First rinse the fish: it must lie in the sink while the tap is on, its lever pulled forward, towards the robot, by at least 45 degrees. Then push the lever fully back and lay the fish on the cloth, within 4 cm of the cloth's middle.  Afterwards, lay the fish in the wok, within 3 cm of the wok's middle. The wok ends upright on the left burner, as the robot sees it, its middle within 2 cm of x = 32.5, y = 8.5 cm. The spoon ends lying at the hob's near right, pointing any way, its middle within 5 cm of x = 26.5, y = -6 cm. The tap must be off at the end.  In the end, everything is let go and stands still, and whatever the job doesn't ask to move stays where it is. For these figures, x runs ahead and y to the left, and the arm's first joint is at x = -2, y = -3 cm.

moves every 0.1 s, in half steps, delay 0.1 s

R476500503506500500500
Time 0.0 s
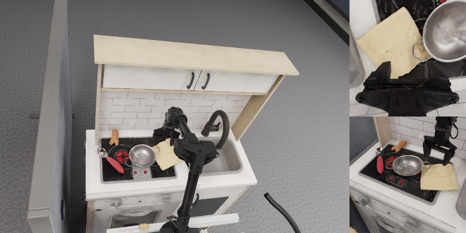C547 R543708401500600493400499494056

R449486514518500500500
R411484519526500501500
R377484518531498500500
R358482518536494501500
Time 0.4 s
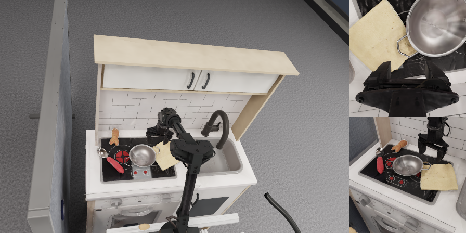C547 R534709403499600502400499500056

R351482515537492500500
R352486516535492499500
R355488516534492500500
R390508514526492501500
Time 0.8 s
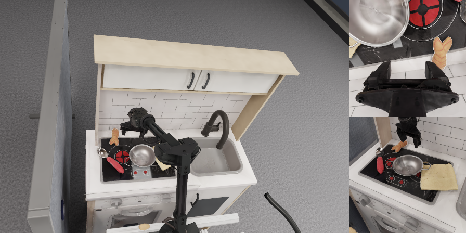C547 R510709407502597524400501502056

R426526513516492500500
R463516510507496501500
R481498507506496502500
R488484508507498504500
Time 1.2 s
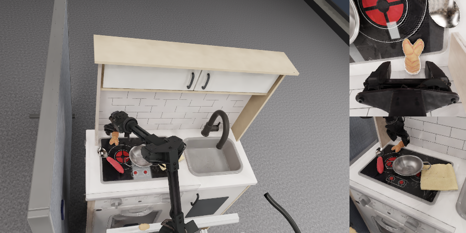C547 R499714408502595531400502499056

R489480509506498502500
R491482508506498502500
R491482508506500502500
R491482508506500502500
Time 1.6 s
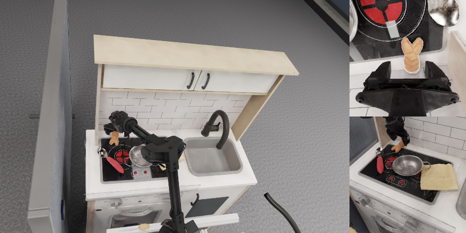C547 R499714408502595531400502499056

R491484508506498502500
R491484508506498502500
R492484506
R492484506
R491482508506500502500
R491482508506500502500
R492484506506498502500
R492484506506498502500
R492482506
R491482508506500502500
R491484508506500502500
R491482508506498502500
R492482506506498502500
R491482508506500502500
R491484508
R492484506506498502500
R492484506
R491482508506498502500
R487498512506500502500
R484514518506502502500
R485524521
R487524521
R490508515504500501494
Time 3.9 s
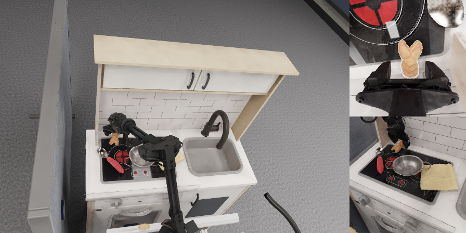C547 R498719410502595531400502499056

R491494511506500502494
R492494506504500501488
R492492506504500501488
R492490506504500501488
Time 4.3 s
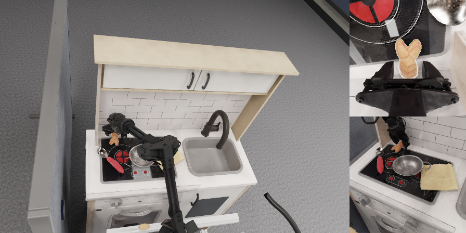C547 R497720411501595532400502499044

R493492505503500503488
R493492505503500503488
R493492505504498501488
R490490505504498501488
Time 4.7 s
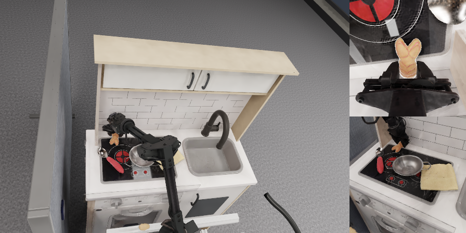C547 R498720412502594533400502499027

R489490507503500503488
R492490506503500503489
R493490505504500501490
R492492503503500503494
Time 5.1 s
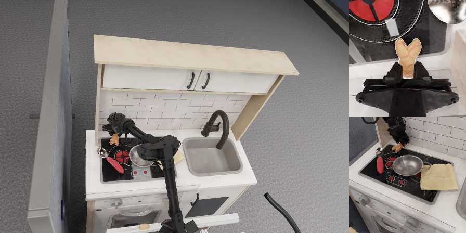C547 R498720412502594533400502499019

R492490503503498503494
R492490503504500501494
R490490505503500503504
R490490505
R490490505
R490490505
R492490503
R490492502
R492492503
R490490505
R490490505
R492490503
R492490503
R490492505
R490490505
R492490503
R492490503
R490490505
R490490505
R490490505
R490490505
R490490505
R492490503
R490492502
R490492505
R490490505
R494466498503502503500
R499442492503506503500
R529418485503518503500
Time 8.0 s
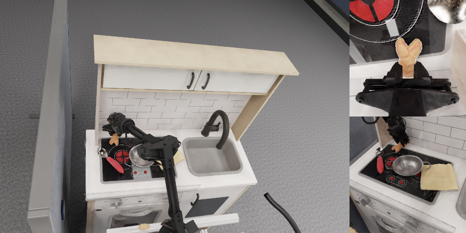C547 R498719411502595532400502500019

R558404478503530503500
R592426484505532504500
R621454490506530505500
R641474491505534504500
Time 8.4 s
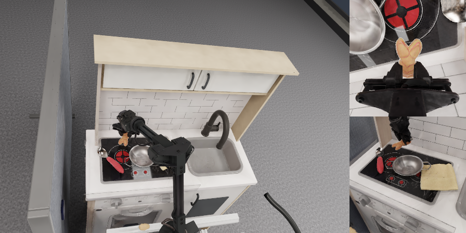C547 R510710404508596527401504516019

R643476493505534504500
R640478493505534504500
R641480491505534504500
R644482491504536501500
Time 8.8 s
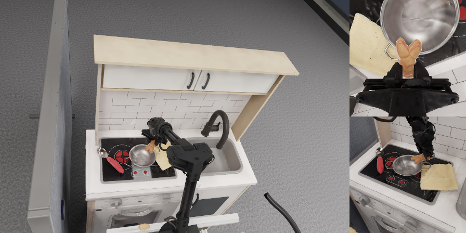C547 R536710400512597522407503537019

R647482491504536501500
R647484488504534501500
R648484487504536501500
R642500490504536501500
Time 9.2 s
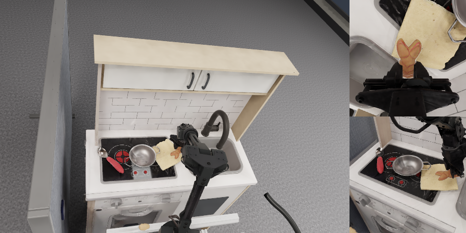C547 R562710396515597517417503555019

R636514492504536501500
R599546508506522500500
R561580518504510498500
R532590522
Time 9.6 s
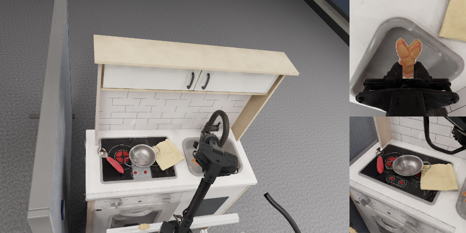C547 R582717394517597516428501570019

R517588523
R512566523
R510548519
R507520516
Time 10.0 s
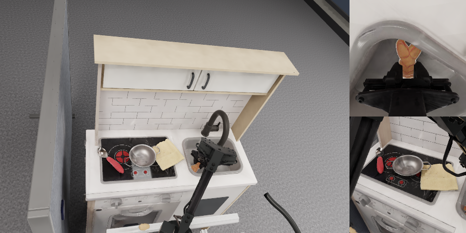C547 R585734397517598514428502569019

R505500512
R502490513
R502490513
R502490513
R503488515
R502490513
R502490513
R502490513
R503488515
R502490513
R502490513
R502490513
R502490513
R502490513
R501492511
R501492511
R501492511
R501492511
R501492511
R501490511
R501490511
R501490511
R502492510
R501490511
R501494508
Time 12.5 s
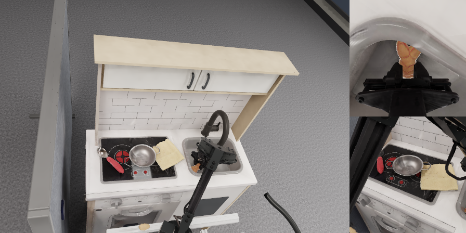C547 R586736398517597515428502570019

R501494508
R502494507503500500529
R502494507503500500529
R502494507503500500519
R501494508
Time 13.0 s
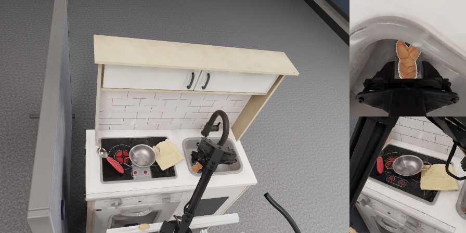C547 R586736398517597515428502570045

R501494508
R500494506
R500494506
R499470502
R494448495
R491414489
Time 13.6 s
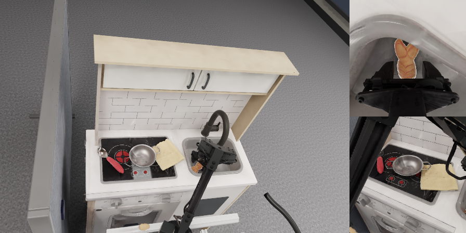C547 R586734398517597515429501570047

R488382487
R483364489496506502494
R478358492486512504494
R473358504475522510488
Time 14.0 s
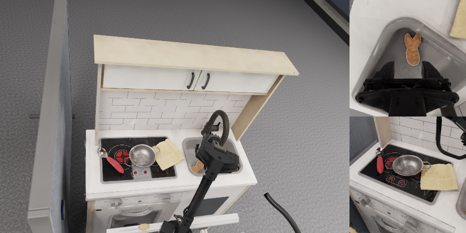C547 R584715392515599506432506573044

R464358514469530518488
R477364517468532522492
R494370519471532525500
R535392524499524526500
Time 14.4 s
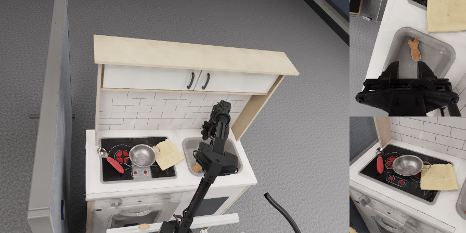C547 R578684394500598480447517583031

R569408530529518522500
R602438534547518516500
R621464543556518514500
R621506553563514512500
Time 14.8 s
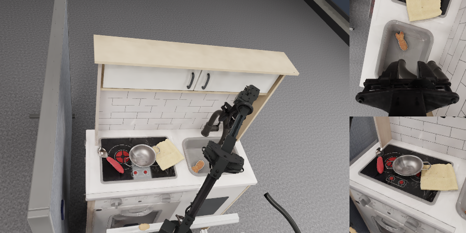C547 R589668402482598501455491589030

R620538560567512507500
R593560561562514513500
R564578560556514521500
R519596555537512531500
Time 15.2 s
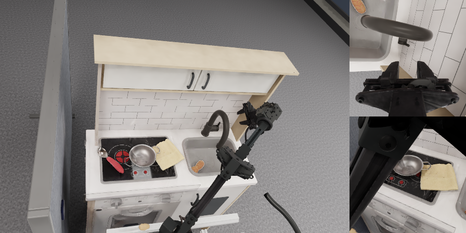C547 R608675417476583550464445575030

R482606553521512537500
R464592548515508531500
R459572542513504524500
R456552539508500512500
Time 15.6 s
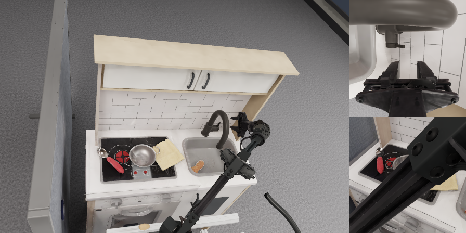C547 R607693427465566567487426566030

R457540535
R459530533
R460528532
R472516521
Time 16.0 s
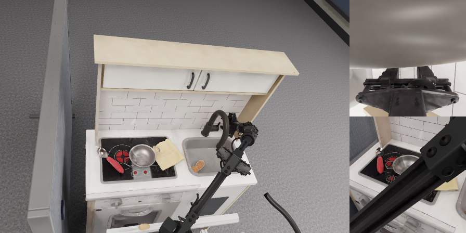C547 R601702433463563568490425565030

R482502511
R492494506
R496494505
R496494505
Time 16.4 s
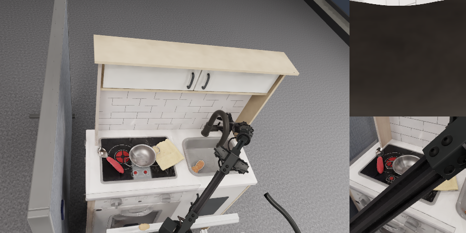C547 R598705434462564567490425565030

R496494505
R496494505
R496494505
R496494505
R497494503
R497494503
R497494503
R497494503
R497494503
R497494503
R497494503
R496492505
R497494503
R497494503
R497496503
R497494503
R497494503
R497494503
R497494503
R497494503
R501506493
R504520480
R509524468
R515526460
R515526460
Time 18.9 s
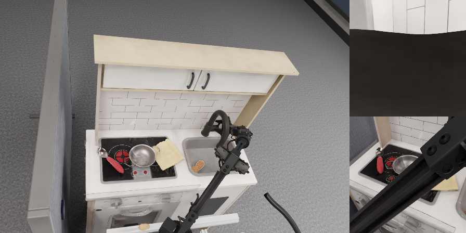C547 R598707432461562568488423563030

R517538459
R517546465494502500500
R515548470494502500500
R510532482
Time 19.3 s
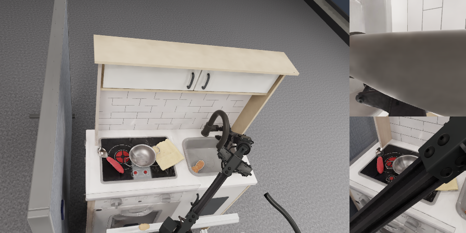C547 R599712426461562569486423562030

R506522487496504502500
R506518490
R506514490
R506512492
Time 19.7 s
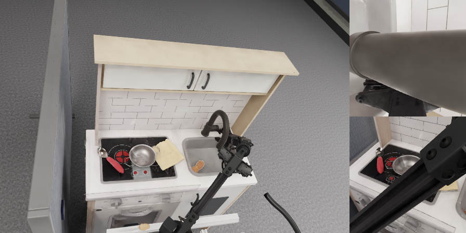C547 R600714425462562569487423562030

R506512492
R505514491
R505514491
R505512491
R506512492
R506512492
R505514491
R505514491
R505512491
R505512491
R506512492
R506512492
R506512492
R506512492
R505514491
R505514491
R506512492
R506512492
R505514491
R505512491
R503498503
R498482514
R495466522
R488454527
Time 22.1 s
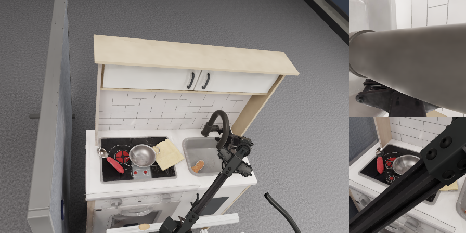C547 R600713426463563568490424565030

R485442530
R478438532
R476454537
R473464548505496497500
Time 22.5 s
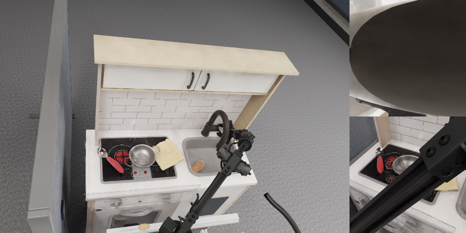C547 R600708430463565567492426567030

R471478543504494498500
R470486538503494500500
R476490522
R477490517
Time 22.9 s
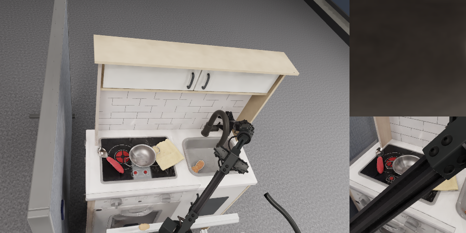C547 R599703435463564567490426566030

R479492516
R479490516
R479492516
R479492516
R479490516
R479490516
R479492516
R479490516
R491484498
R504478480
R524460463501496496500
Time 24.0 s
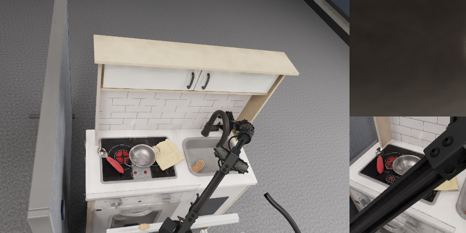C547 R599703435463564567490426566030

R551446449495496490500
R566414441491496477500
R575396433485496469500
R547378430479494463500
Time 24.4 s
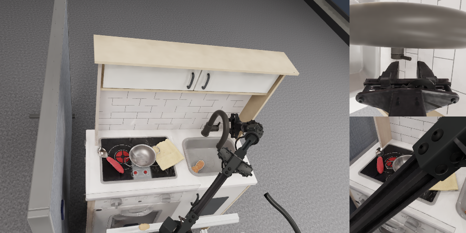C547 R605695425464572559479432571030

R518382426471492460500
R467396425452492473500
R430410428439494485500
R403440438437490488519
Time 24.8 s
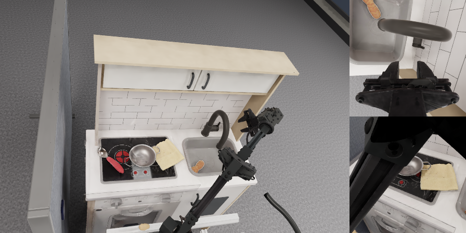C547 R607676408477593530465463586030

R384468448437488488519
R381512461448484484511
R384548470459478481500
R413580479481474476500
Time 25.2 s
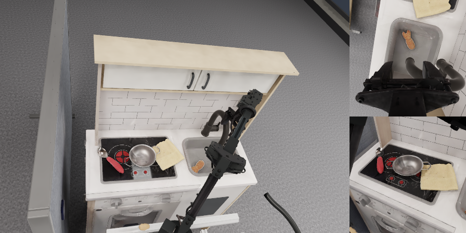C547 R588673398485598486457506590049

R441598486503468471500
R478606489523466473500
R509608492539464473500
R522604495541470477500
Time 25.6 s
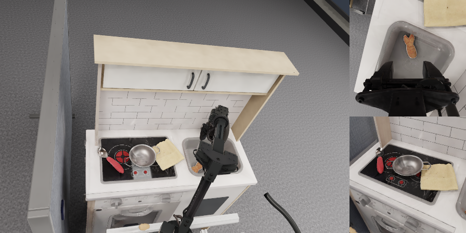C547 R580697396507599493442510581049

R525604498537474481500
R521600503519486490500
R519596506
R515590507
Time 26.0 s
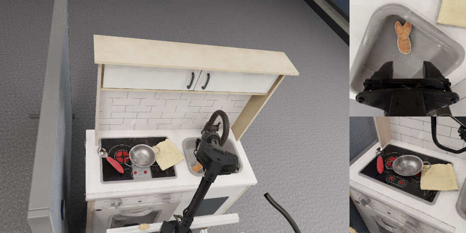C547 R584716398518597519430499571049

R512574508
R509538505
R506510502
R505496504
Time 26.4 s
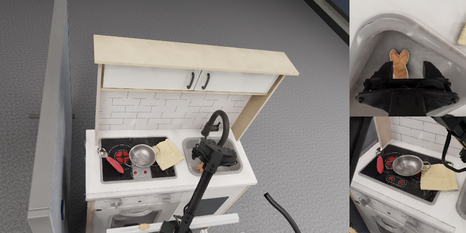C547 R584729397517597515429501571049

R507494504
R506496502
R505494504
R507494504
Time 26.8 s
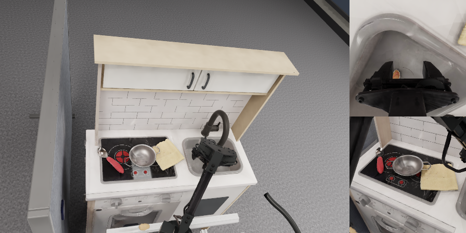C547 R584729398517597515430501571049

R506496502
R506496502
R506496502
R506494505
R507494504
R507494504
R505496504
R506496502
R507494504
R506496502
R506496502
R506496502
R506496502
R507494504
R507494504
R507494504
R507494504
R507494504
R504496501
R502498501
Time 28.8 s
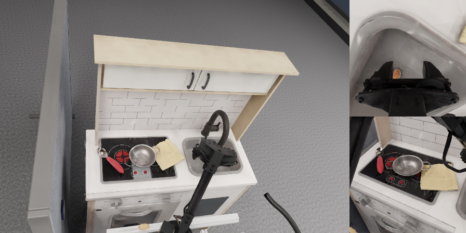C547 R585729398517597515430501571049

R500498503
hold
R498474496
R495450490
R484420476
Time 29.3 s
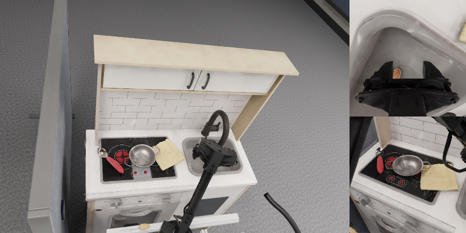C547 R585727398518597516430501571049

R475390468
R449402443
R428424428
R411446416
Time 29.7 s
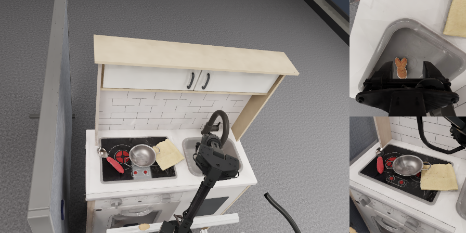C547 R580711389518597515432501573049

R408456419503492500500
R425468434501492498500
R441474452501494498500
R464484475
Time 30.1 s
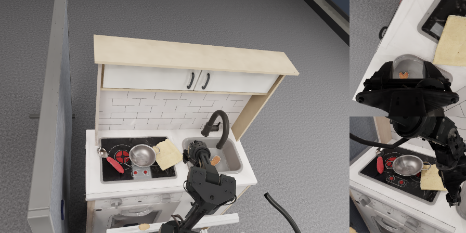C547 R566704374518597515432501573049

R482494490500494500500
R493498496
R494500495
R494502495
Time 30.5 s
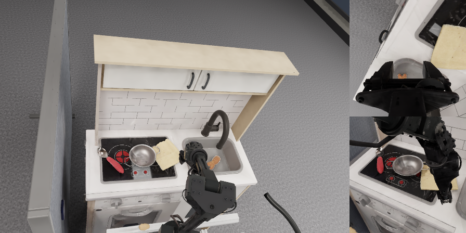C547 R563702373518597516431501572049

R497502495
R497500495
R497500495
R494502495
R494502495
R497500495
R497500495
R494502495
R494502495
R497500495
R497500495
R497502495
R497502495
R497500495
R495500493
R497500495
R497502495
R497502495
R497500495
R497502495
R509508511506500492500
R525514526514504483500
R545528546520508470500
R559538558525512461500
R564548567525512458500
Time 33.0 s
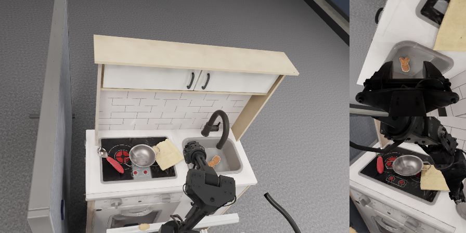C547 R571704380537588529436501577049

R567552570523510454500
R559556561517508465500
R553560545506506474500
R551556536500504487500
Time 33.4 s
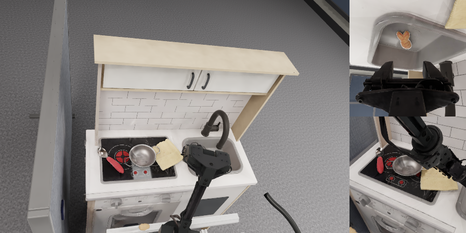C547 R583713394561568541442503582049

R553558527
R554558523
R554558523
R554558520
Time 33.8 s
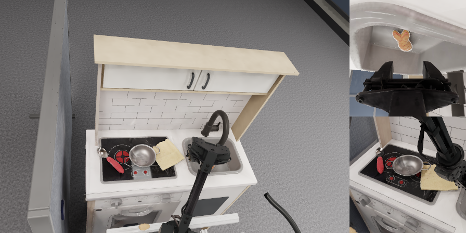C547 R593722401565564541443505582049

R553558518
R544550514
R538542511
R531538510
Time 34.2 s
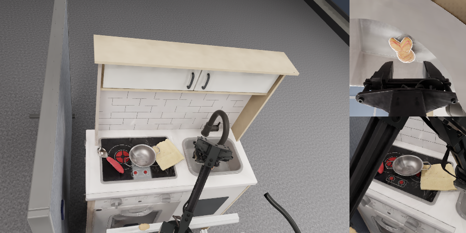C547 R602731406565565540444505583049

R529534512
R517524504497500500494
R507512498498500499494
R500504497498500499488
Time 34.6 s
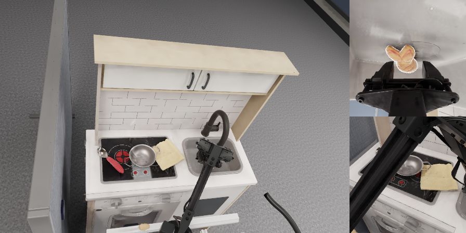C547 R606736408565565539444505583045

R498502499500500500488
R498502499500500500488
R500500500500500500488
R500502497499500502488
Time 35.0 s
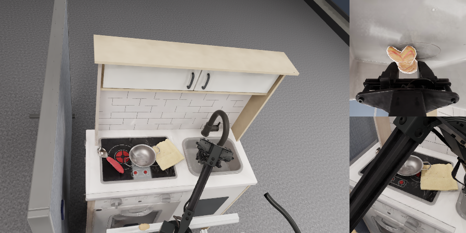C547 R606736408565565540444505583028

R498502499498500499488
R498504499498500499488
R498502499500500500488
R498502499499500502494
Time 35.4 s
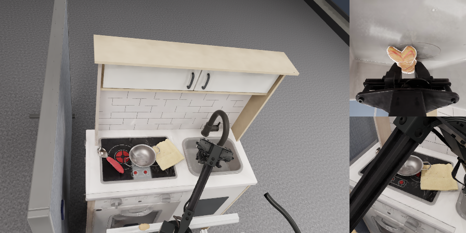C547 R606736408565565540444505583021

R500504497499500502494
R501502498500500500494
R498502499498500499504
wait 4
R485486490
R469470481
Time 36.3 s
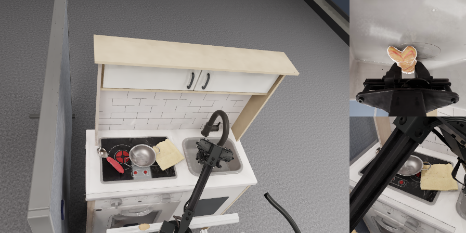C547 R606736408565565540444505583021

R446446467
R428420465
R416402466504496498500
R409394468504494498500
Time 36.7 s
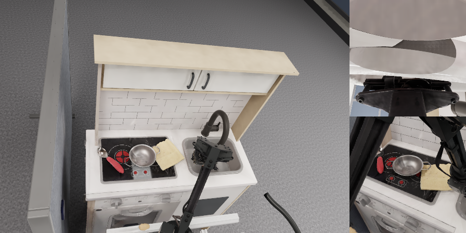C547 R597727400565567536447506585021

R407394471504490498500
R404396476507486498500
R387430503507484498500
R372464527506482500500
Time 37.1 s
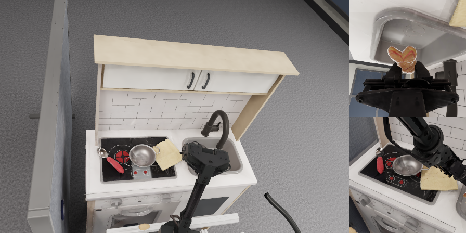C547 R581709393565566538445506583021

R367496536503480500500
R373510539501480498500
R403530528498484499500
R433540517498488499500
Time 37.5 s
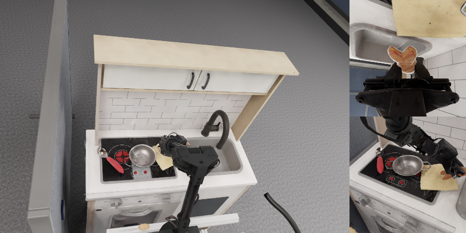C547 R560708399561565545437505578021

R462548507496494499500
R476548506
R487528502
R493512499
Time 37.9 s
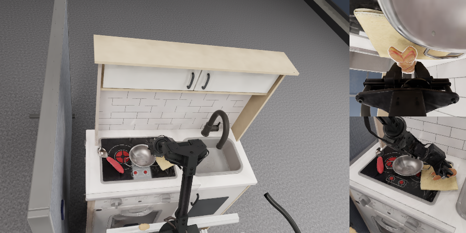C547 R554716401560566546436506576021

R494500500
R494500500
R496498502
R496498502
R496498502
R496498502
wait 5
R499500502500500500525
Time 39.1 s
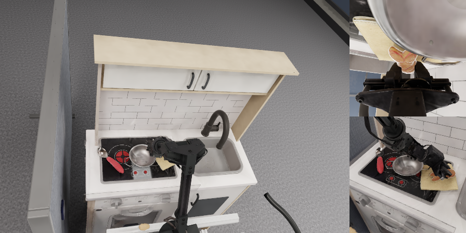C547 R553717401560566546435506576021

R500500500502500501525
R500500500500500500516
hold
hold
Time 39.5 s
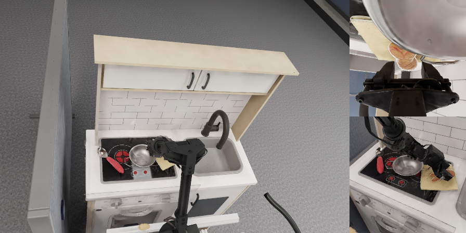C547 R553717401560565546435506576045

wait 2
R498476496
R495454493
R483446489495522512500
R475440486491544523500
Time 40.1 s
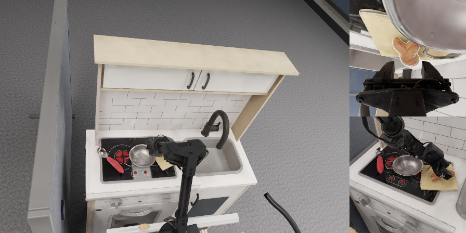C547 R553714399562567541438509578045

R442458482490552531500
R417478471493554533500
R398494468493554536500
R394500467496560539500
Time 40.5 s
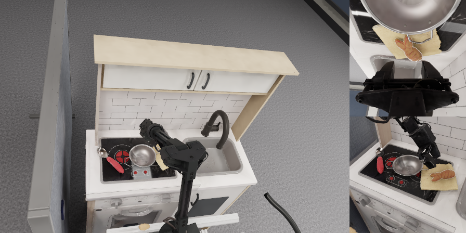C547 R540706394556582511473506596045

R395506466499560538500
R399508464502560538500
R399506464507560538500
R401504465510562537500
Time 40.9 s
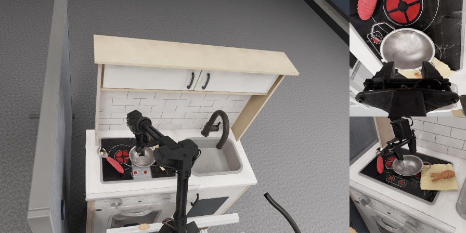C547 R519706388531594490520503598045

R399506467517560536500
R402510467521558534500
R431524473515536523500
R462534480508516512500
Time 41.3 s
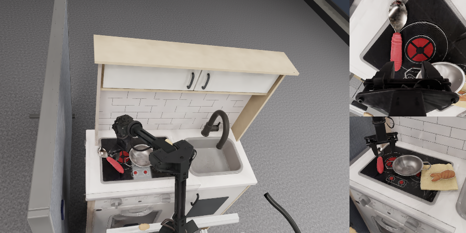C547 R499709383505600494560502580045

R482524490505508507500
R495510493
hold
hold
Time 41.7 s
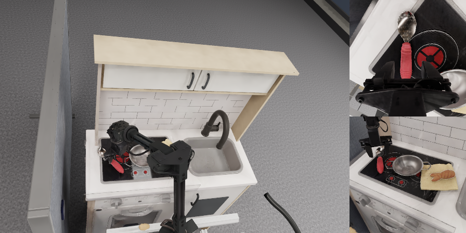C547 R496711382500600498564502577045

hold
hold
hold
hold
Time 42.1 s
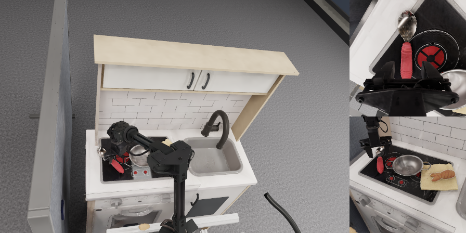C547 R496711382500600498564502577045

hold
R500516497
R501532496
R501540493
R501544496
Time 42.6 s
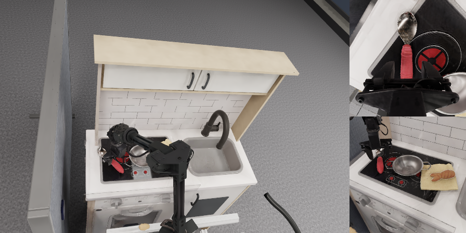C547 R496715382499600499564501577045

R501528496497500497460
R503512497497500497460
R501504498498498499469
R501502498498498499480
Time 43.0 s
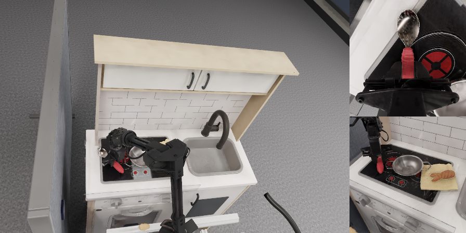C547 R496719381500600498565502576020

R501502498498500499480
R500502500498500499480
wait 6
R501504498
R501504498
hold
hold
R501480498500494500490
R501460498500490500490
R515432497502470501490
R530412499503452503490
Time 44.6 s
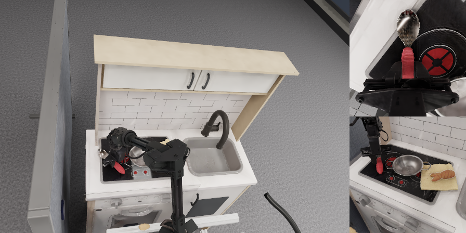C547 R497717379502600495560503580020

R567430502506454505490
R603464499506458502490
R629486497504462501490
R629488502506462502490
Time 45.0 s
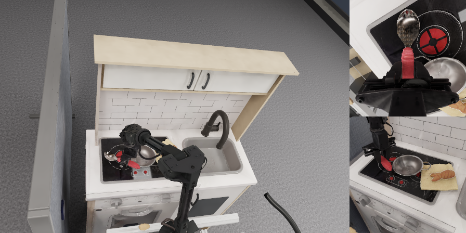C547 R509708376502600494525506597020

R630490498506464502490
R629492500506466502490
R612502501507470501490
R595512499507474501490
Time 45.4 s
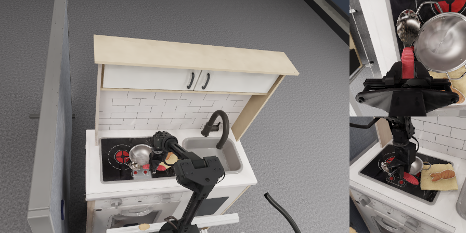C547 R532708374501600495491505599020

R568526497503488500490
R544536501
R524542499
R515544497
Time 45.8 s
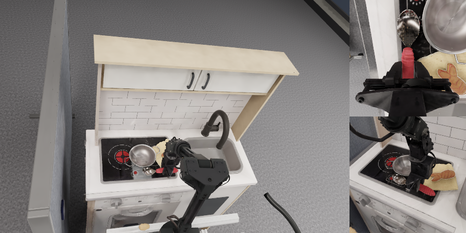C547 R543714374500600499483501598020

R508526499
R506508500
R504498501
R504498501
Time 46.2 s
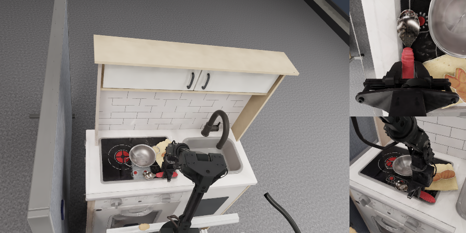C547 R544718373501600497483503599020

R504498501
R506496502
R504496501
R504498501
R504498501
R506496502
R506496502
R504496501
R504496501
R506498502
R505498504
R506496502
R504496501
R506496502
R506496502
R504496501
R503496503
R503496503
R504496501
R505496504
R506496502
R504496501503500500514
R503496503503500500513
R503498503503498500511
R506496502
R504496501
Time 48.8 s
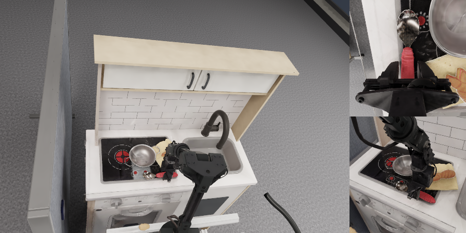C547 R544719373501600498483503599032

R503496503
R504496501
R505472504
R505448504501500498500
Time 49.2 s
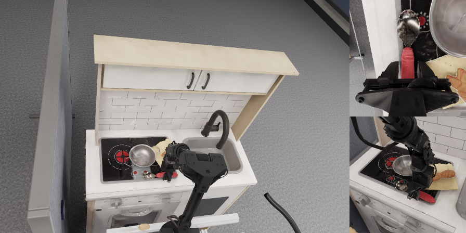C547 R544718373501600497483503598032

R485430524496500499505
R464420551494498498505
R437450580497496497500
R415484591495492496500
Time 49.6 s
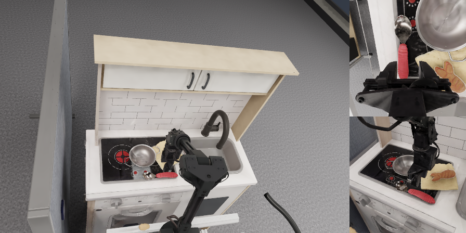C547 R540707379501600491485509598036

R409506588490492497500
R410512584488492498500
R434522559491494498500
R455534538494496498500
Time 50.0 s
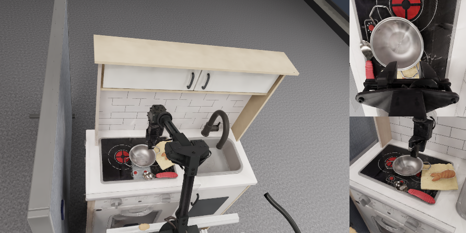C547 R525706397503599486482515597036

R477522512494498498500
R490506505
R497494503
R499492504
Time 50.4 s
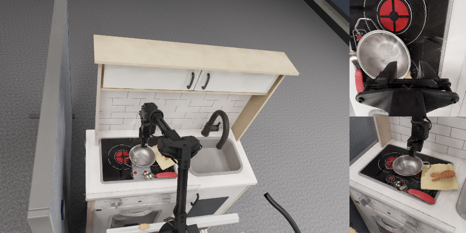C547 R521710399505598482481518596036

R500494503
R500494503
R500494503
R500492503
R500494503
R500494503
R500492503
R500492503
R500494503
R500494503
R500492503
R500492503
R500492503
R500494503
R500494503
R500494503
R500492503
R500492503
R499494502
R500494503
R499494502
R498506499
R498520496
R500524494
R498528493
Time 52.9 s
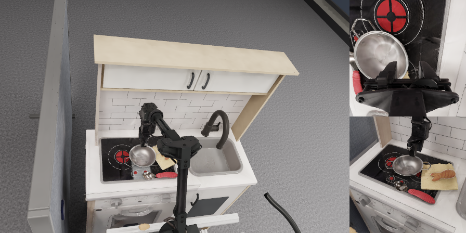C547 R520711400504599484481517597036

R500516497500500500463
R500506497500500500463
R498500499502500501478
R500498500502500501494
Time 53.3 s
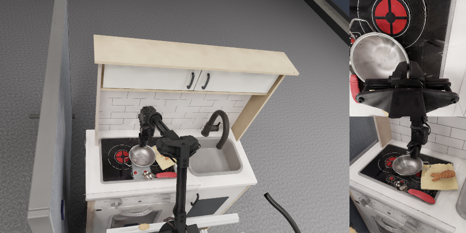C547 R520714399505598483481518597006

R500498500502500501494
R500498500502500501494
hold
hold
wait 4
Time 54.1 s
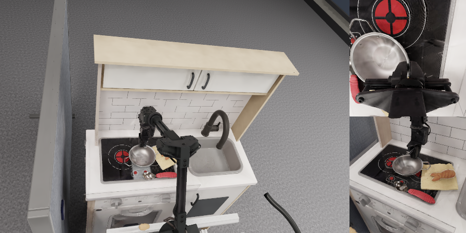C547 R520714399504598483481517597006

R497478500
R494454500
R463446500
R432444503
R412470504
R408496500
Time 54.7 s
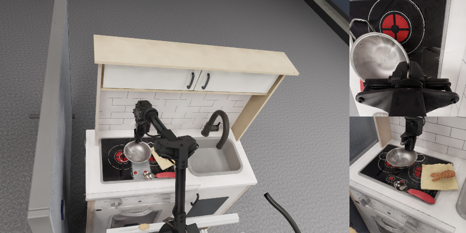C547 R513707399504598482483518597006

R434520497
R463538494
R486540498
R495538503
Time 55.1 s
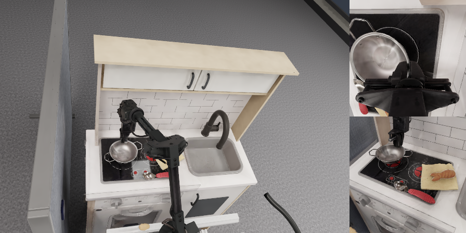C547 R502711398505598482481518596006

R500522503
R500508500
hold
hold
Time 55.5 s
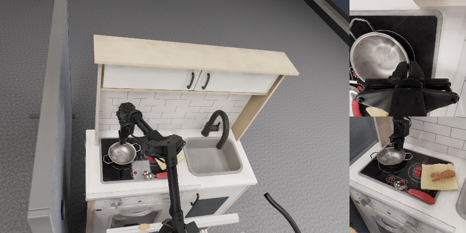C547 R502714399504598483481517597006

R500496503
R500496503
hold
R499498502500500500520
R499498502500500500520
R500498500498500499514
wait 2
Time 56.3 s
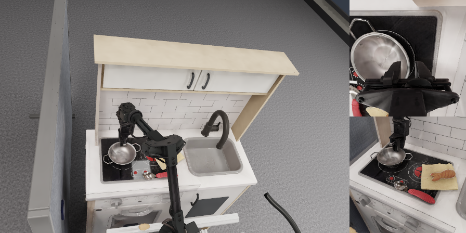C547 R502714399504598483481517597025

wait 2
R500476503501498498500
R499454507501496498500
R534444513507478501524
R569448514513460500524
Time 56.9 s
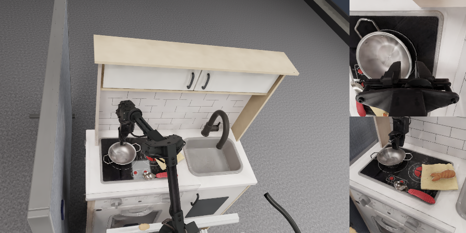C547 R502711399506598481477519595030

R603462512516460500513
R636484513516466500500
R648494511514468502500
R648494511513470503500
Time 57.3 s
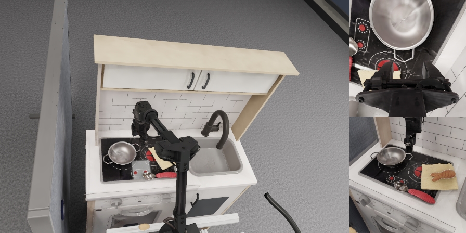C547 R520707399508599492446511583048

R645496508512474502500
R642498506512476502500
R608510505510484501500
R577522505507492501500
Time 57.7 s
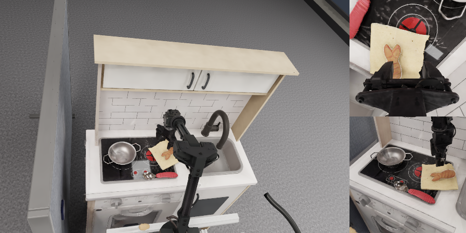C547 R545708400506600501427504568048

R541516501
R520506498
R508500499
R507500501
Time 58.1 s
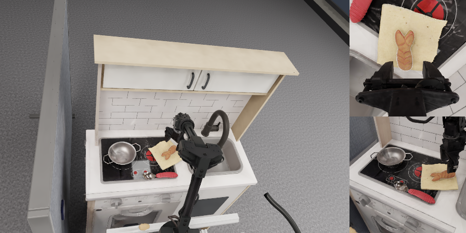C547 R551709401506600504425502566048

R507500501
R504498501
R506498500
R506498500
R504498501
hold
hold
R503498500
R504498501
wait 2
R504516498502502501500
R507534498
R507542495
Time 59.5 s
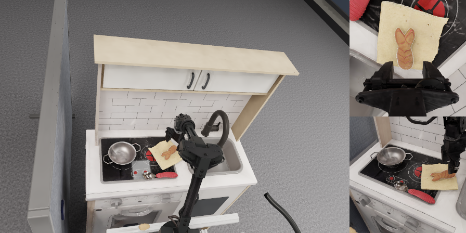C547 R552711401506600506425500566048

R507546495
R503528497497502500494
R503514497497502500494
R501506498498502499488
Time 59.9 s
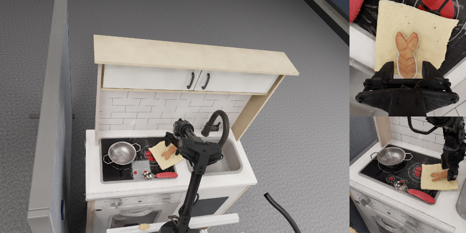C547 R553717401506600505425501567045

R501502498498500499488
R501502498500500500488
R501502498500500500488
R501504498498500499488
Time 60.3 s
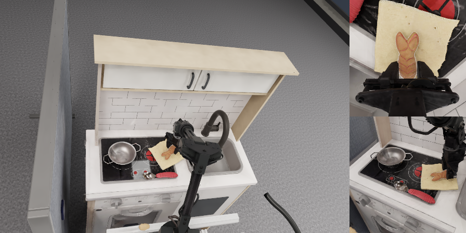C547 R553717401506600505425501567028

R501502498498502499488
R500502500500500500488
R501502498500500500489
R501502498498500499494
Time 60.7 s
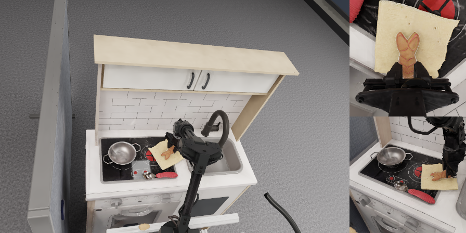C547 R553717401506600505425501567019

R501502498498500499494
R501502498500502500494
R503502500500502500504
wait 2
R501480498
R501458498
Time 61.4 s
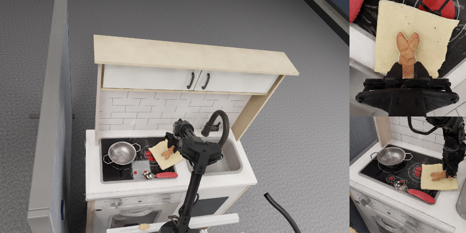C547 R553717401506600505425501567019

R475434495
R448416493
R411438487
R375466483506494500500
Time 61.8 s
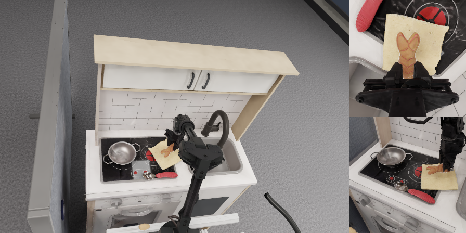C547 R549708398505600501429503570019

R363488473501490498500
R358492469501488498500
R367492471501490498500
R370494471500490500500
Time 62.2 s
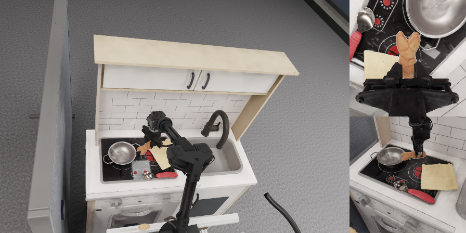C547 R526705394506600503429502570019

R398510478500490500500
R427526480500492497500
R459544486
R478548495
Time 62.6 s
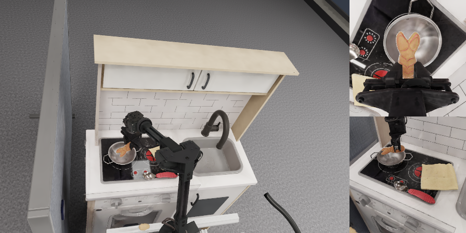C547 R509707390506600503427502568019

R490550497
R497550497
R498532496
R498514496
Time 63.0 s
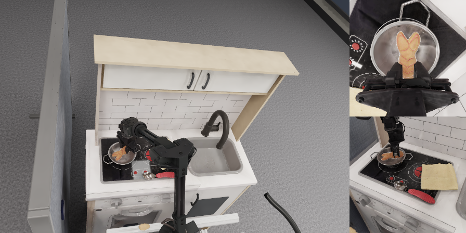C547 R507715391505600505427501568019

R497502497
R497502497
hold
R497502497
hold
R497502497
R497502497
hold
R496500499
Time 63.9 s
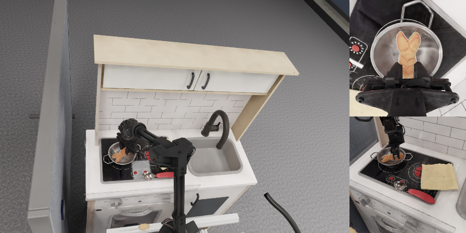C547 R508716391506600504427502568019

hold
hold
hold
hold
R500502500500500500521
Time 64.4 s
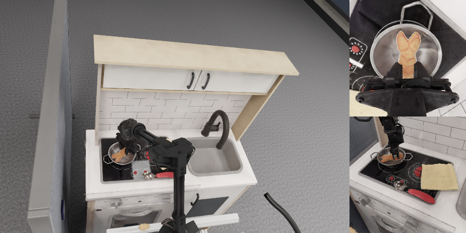C547 R507716390506600504426502568019

R500500500500500500521
R500500500500500500513
hold
hold
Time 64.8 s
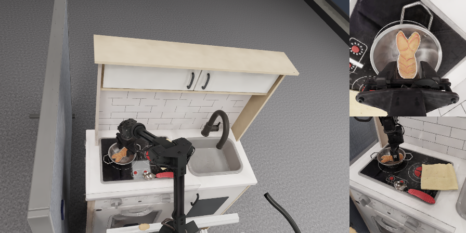C547 R507716390506600504426502568039

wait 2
R501480498
R500460497
R506430492
R511408491
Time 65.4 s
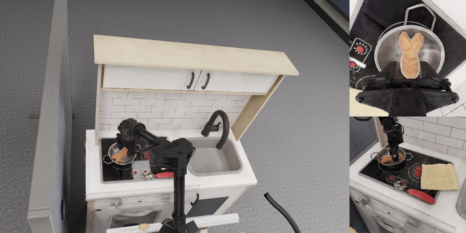C547 R508714389508600502427505568039

R513418490
R518434491
R514462496
R506480500
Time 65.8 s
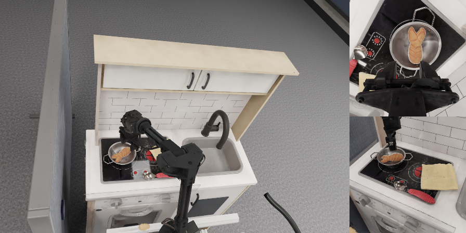C547 R509701387507600503426503567039

R504492501
R503494503
R504494501
R504494501
R504494501
R504494501
R504494501
R504494501
R504494501
R504494501
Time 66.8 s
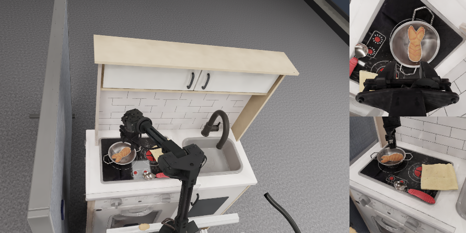C547 R509699387507600504426502567039

R502496501
hold
hold
hold
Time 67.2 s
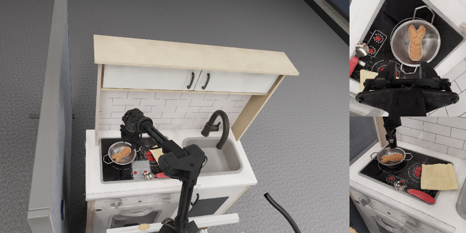C547 R510699387507600504426502567039

hold
hold
hold
hold
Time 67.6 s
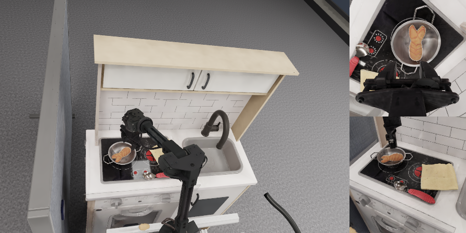C547 R510699387507600504426503567039

hold
hold
hold
hold
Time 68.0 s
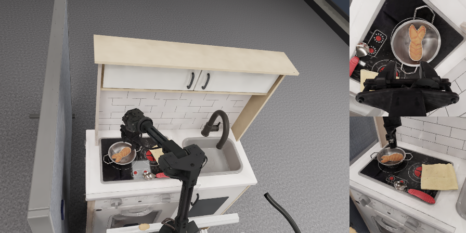C547 R510699387507600504426503567039

hold
hold
hold
hold
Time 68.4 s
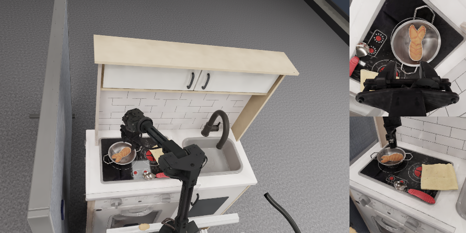C547 R510699387507600504426503567039

done
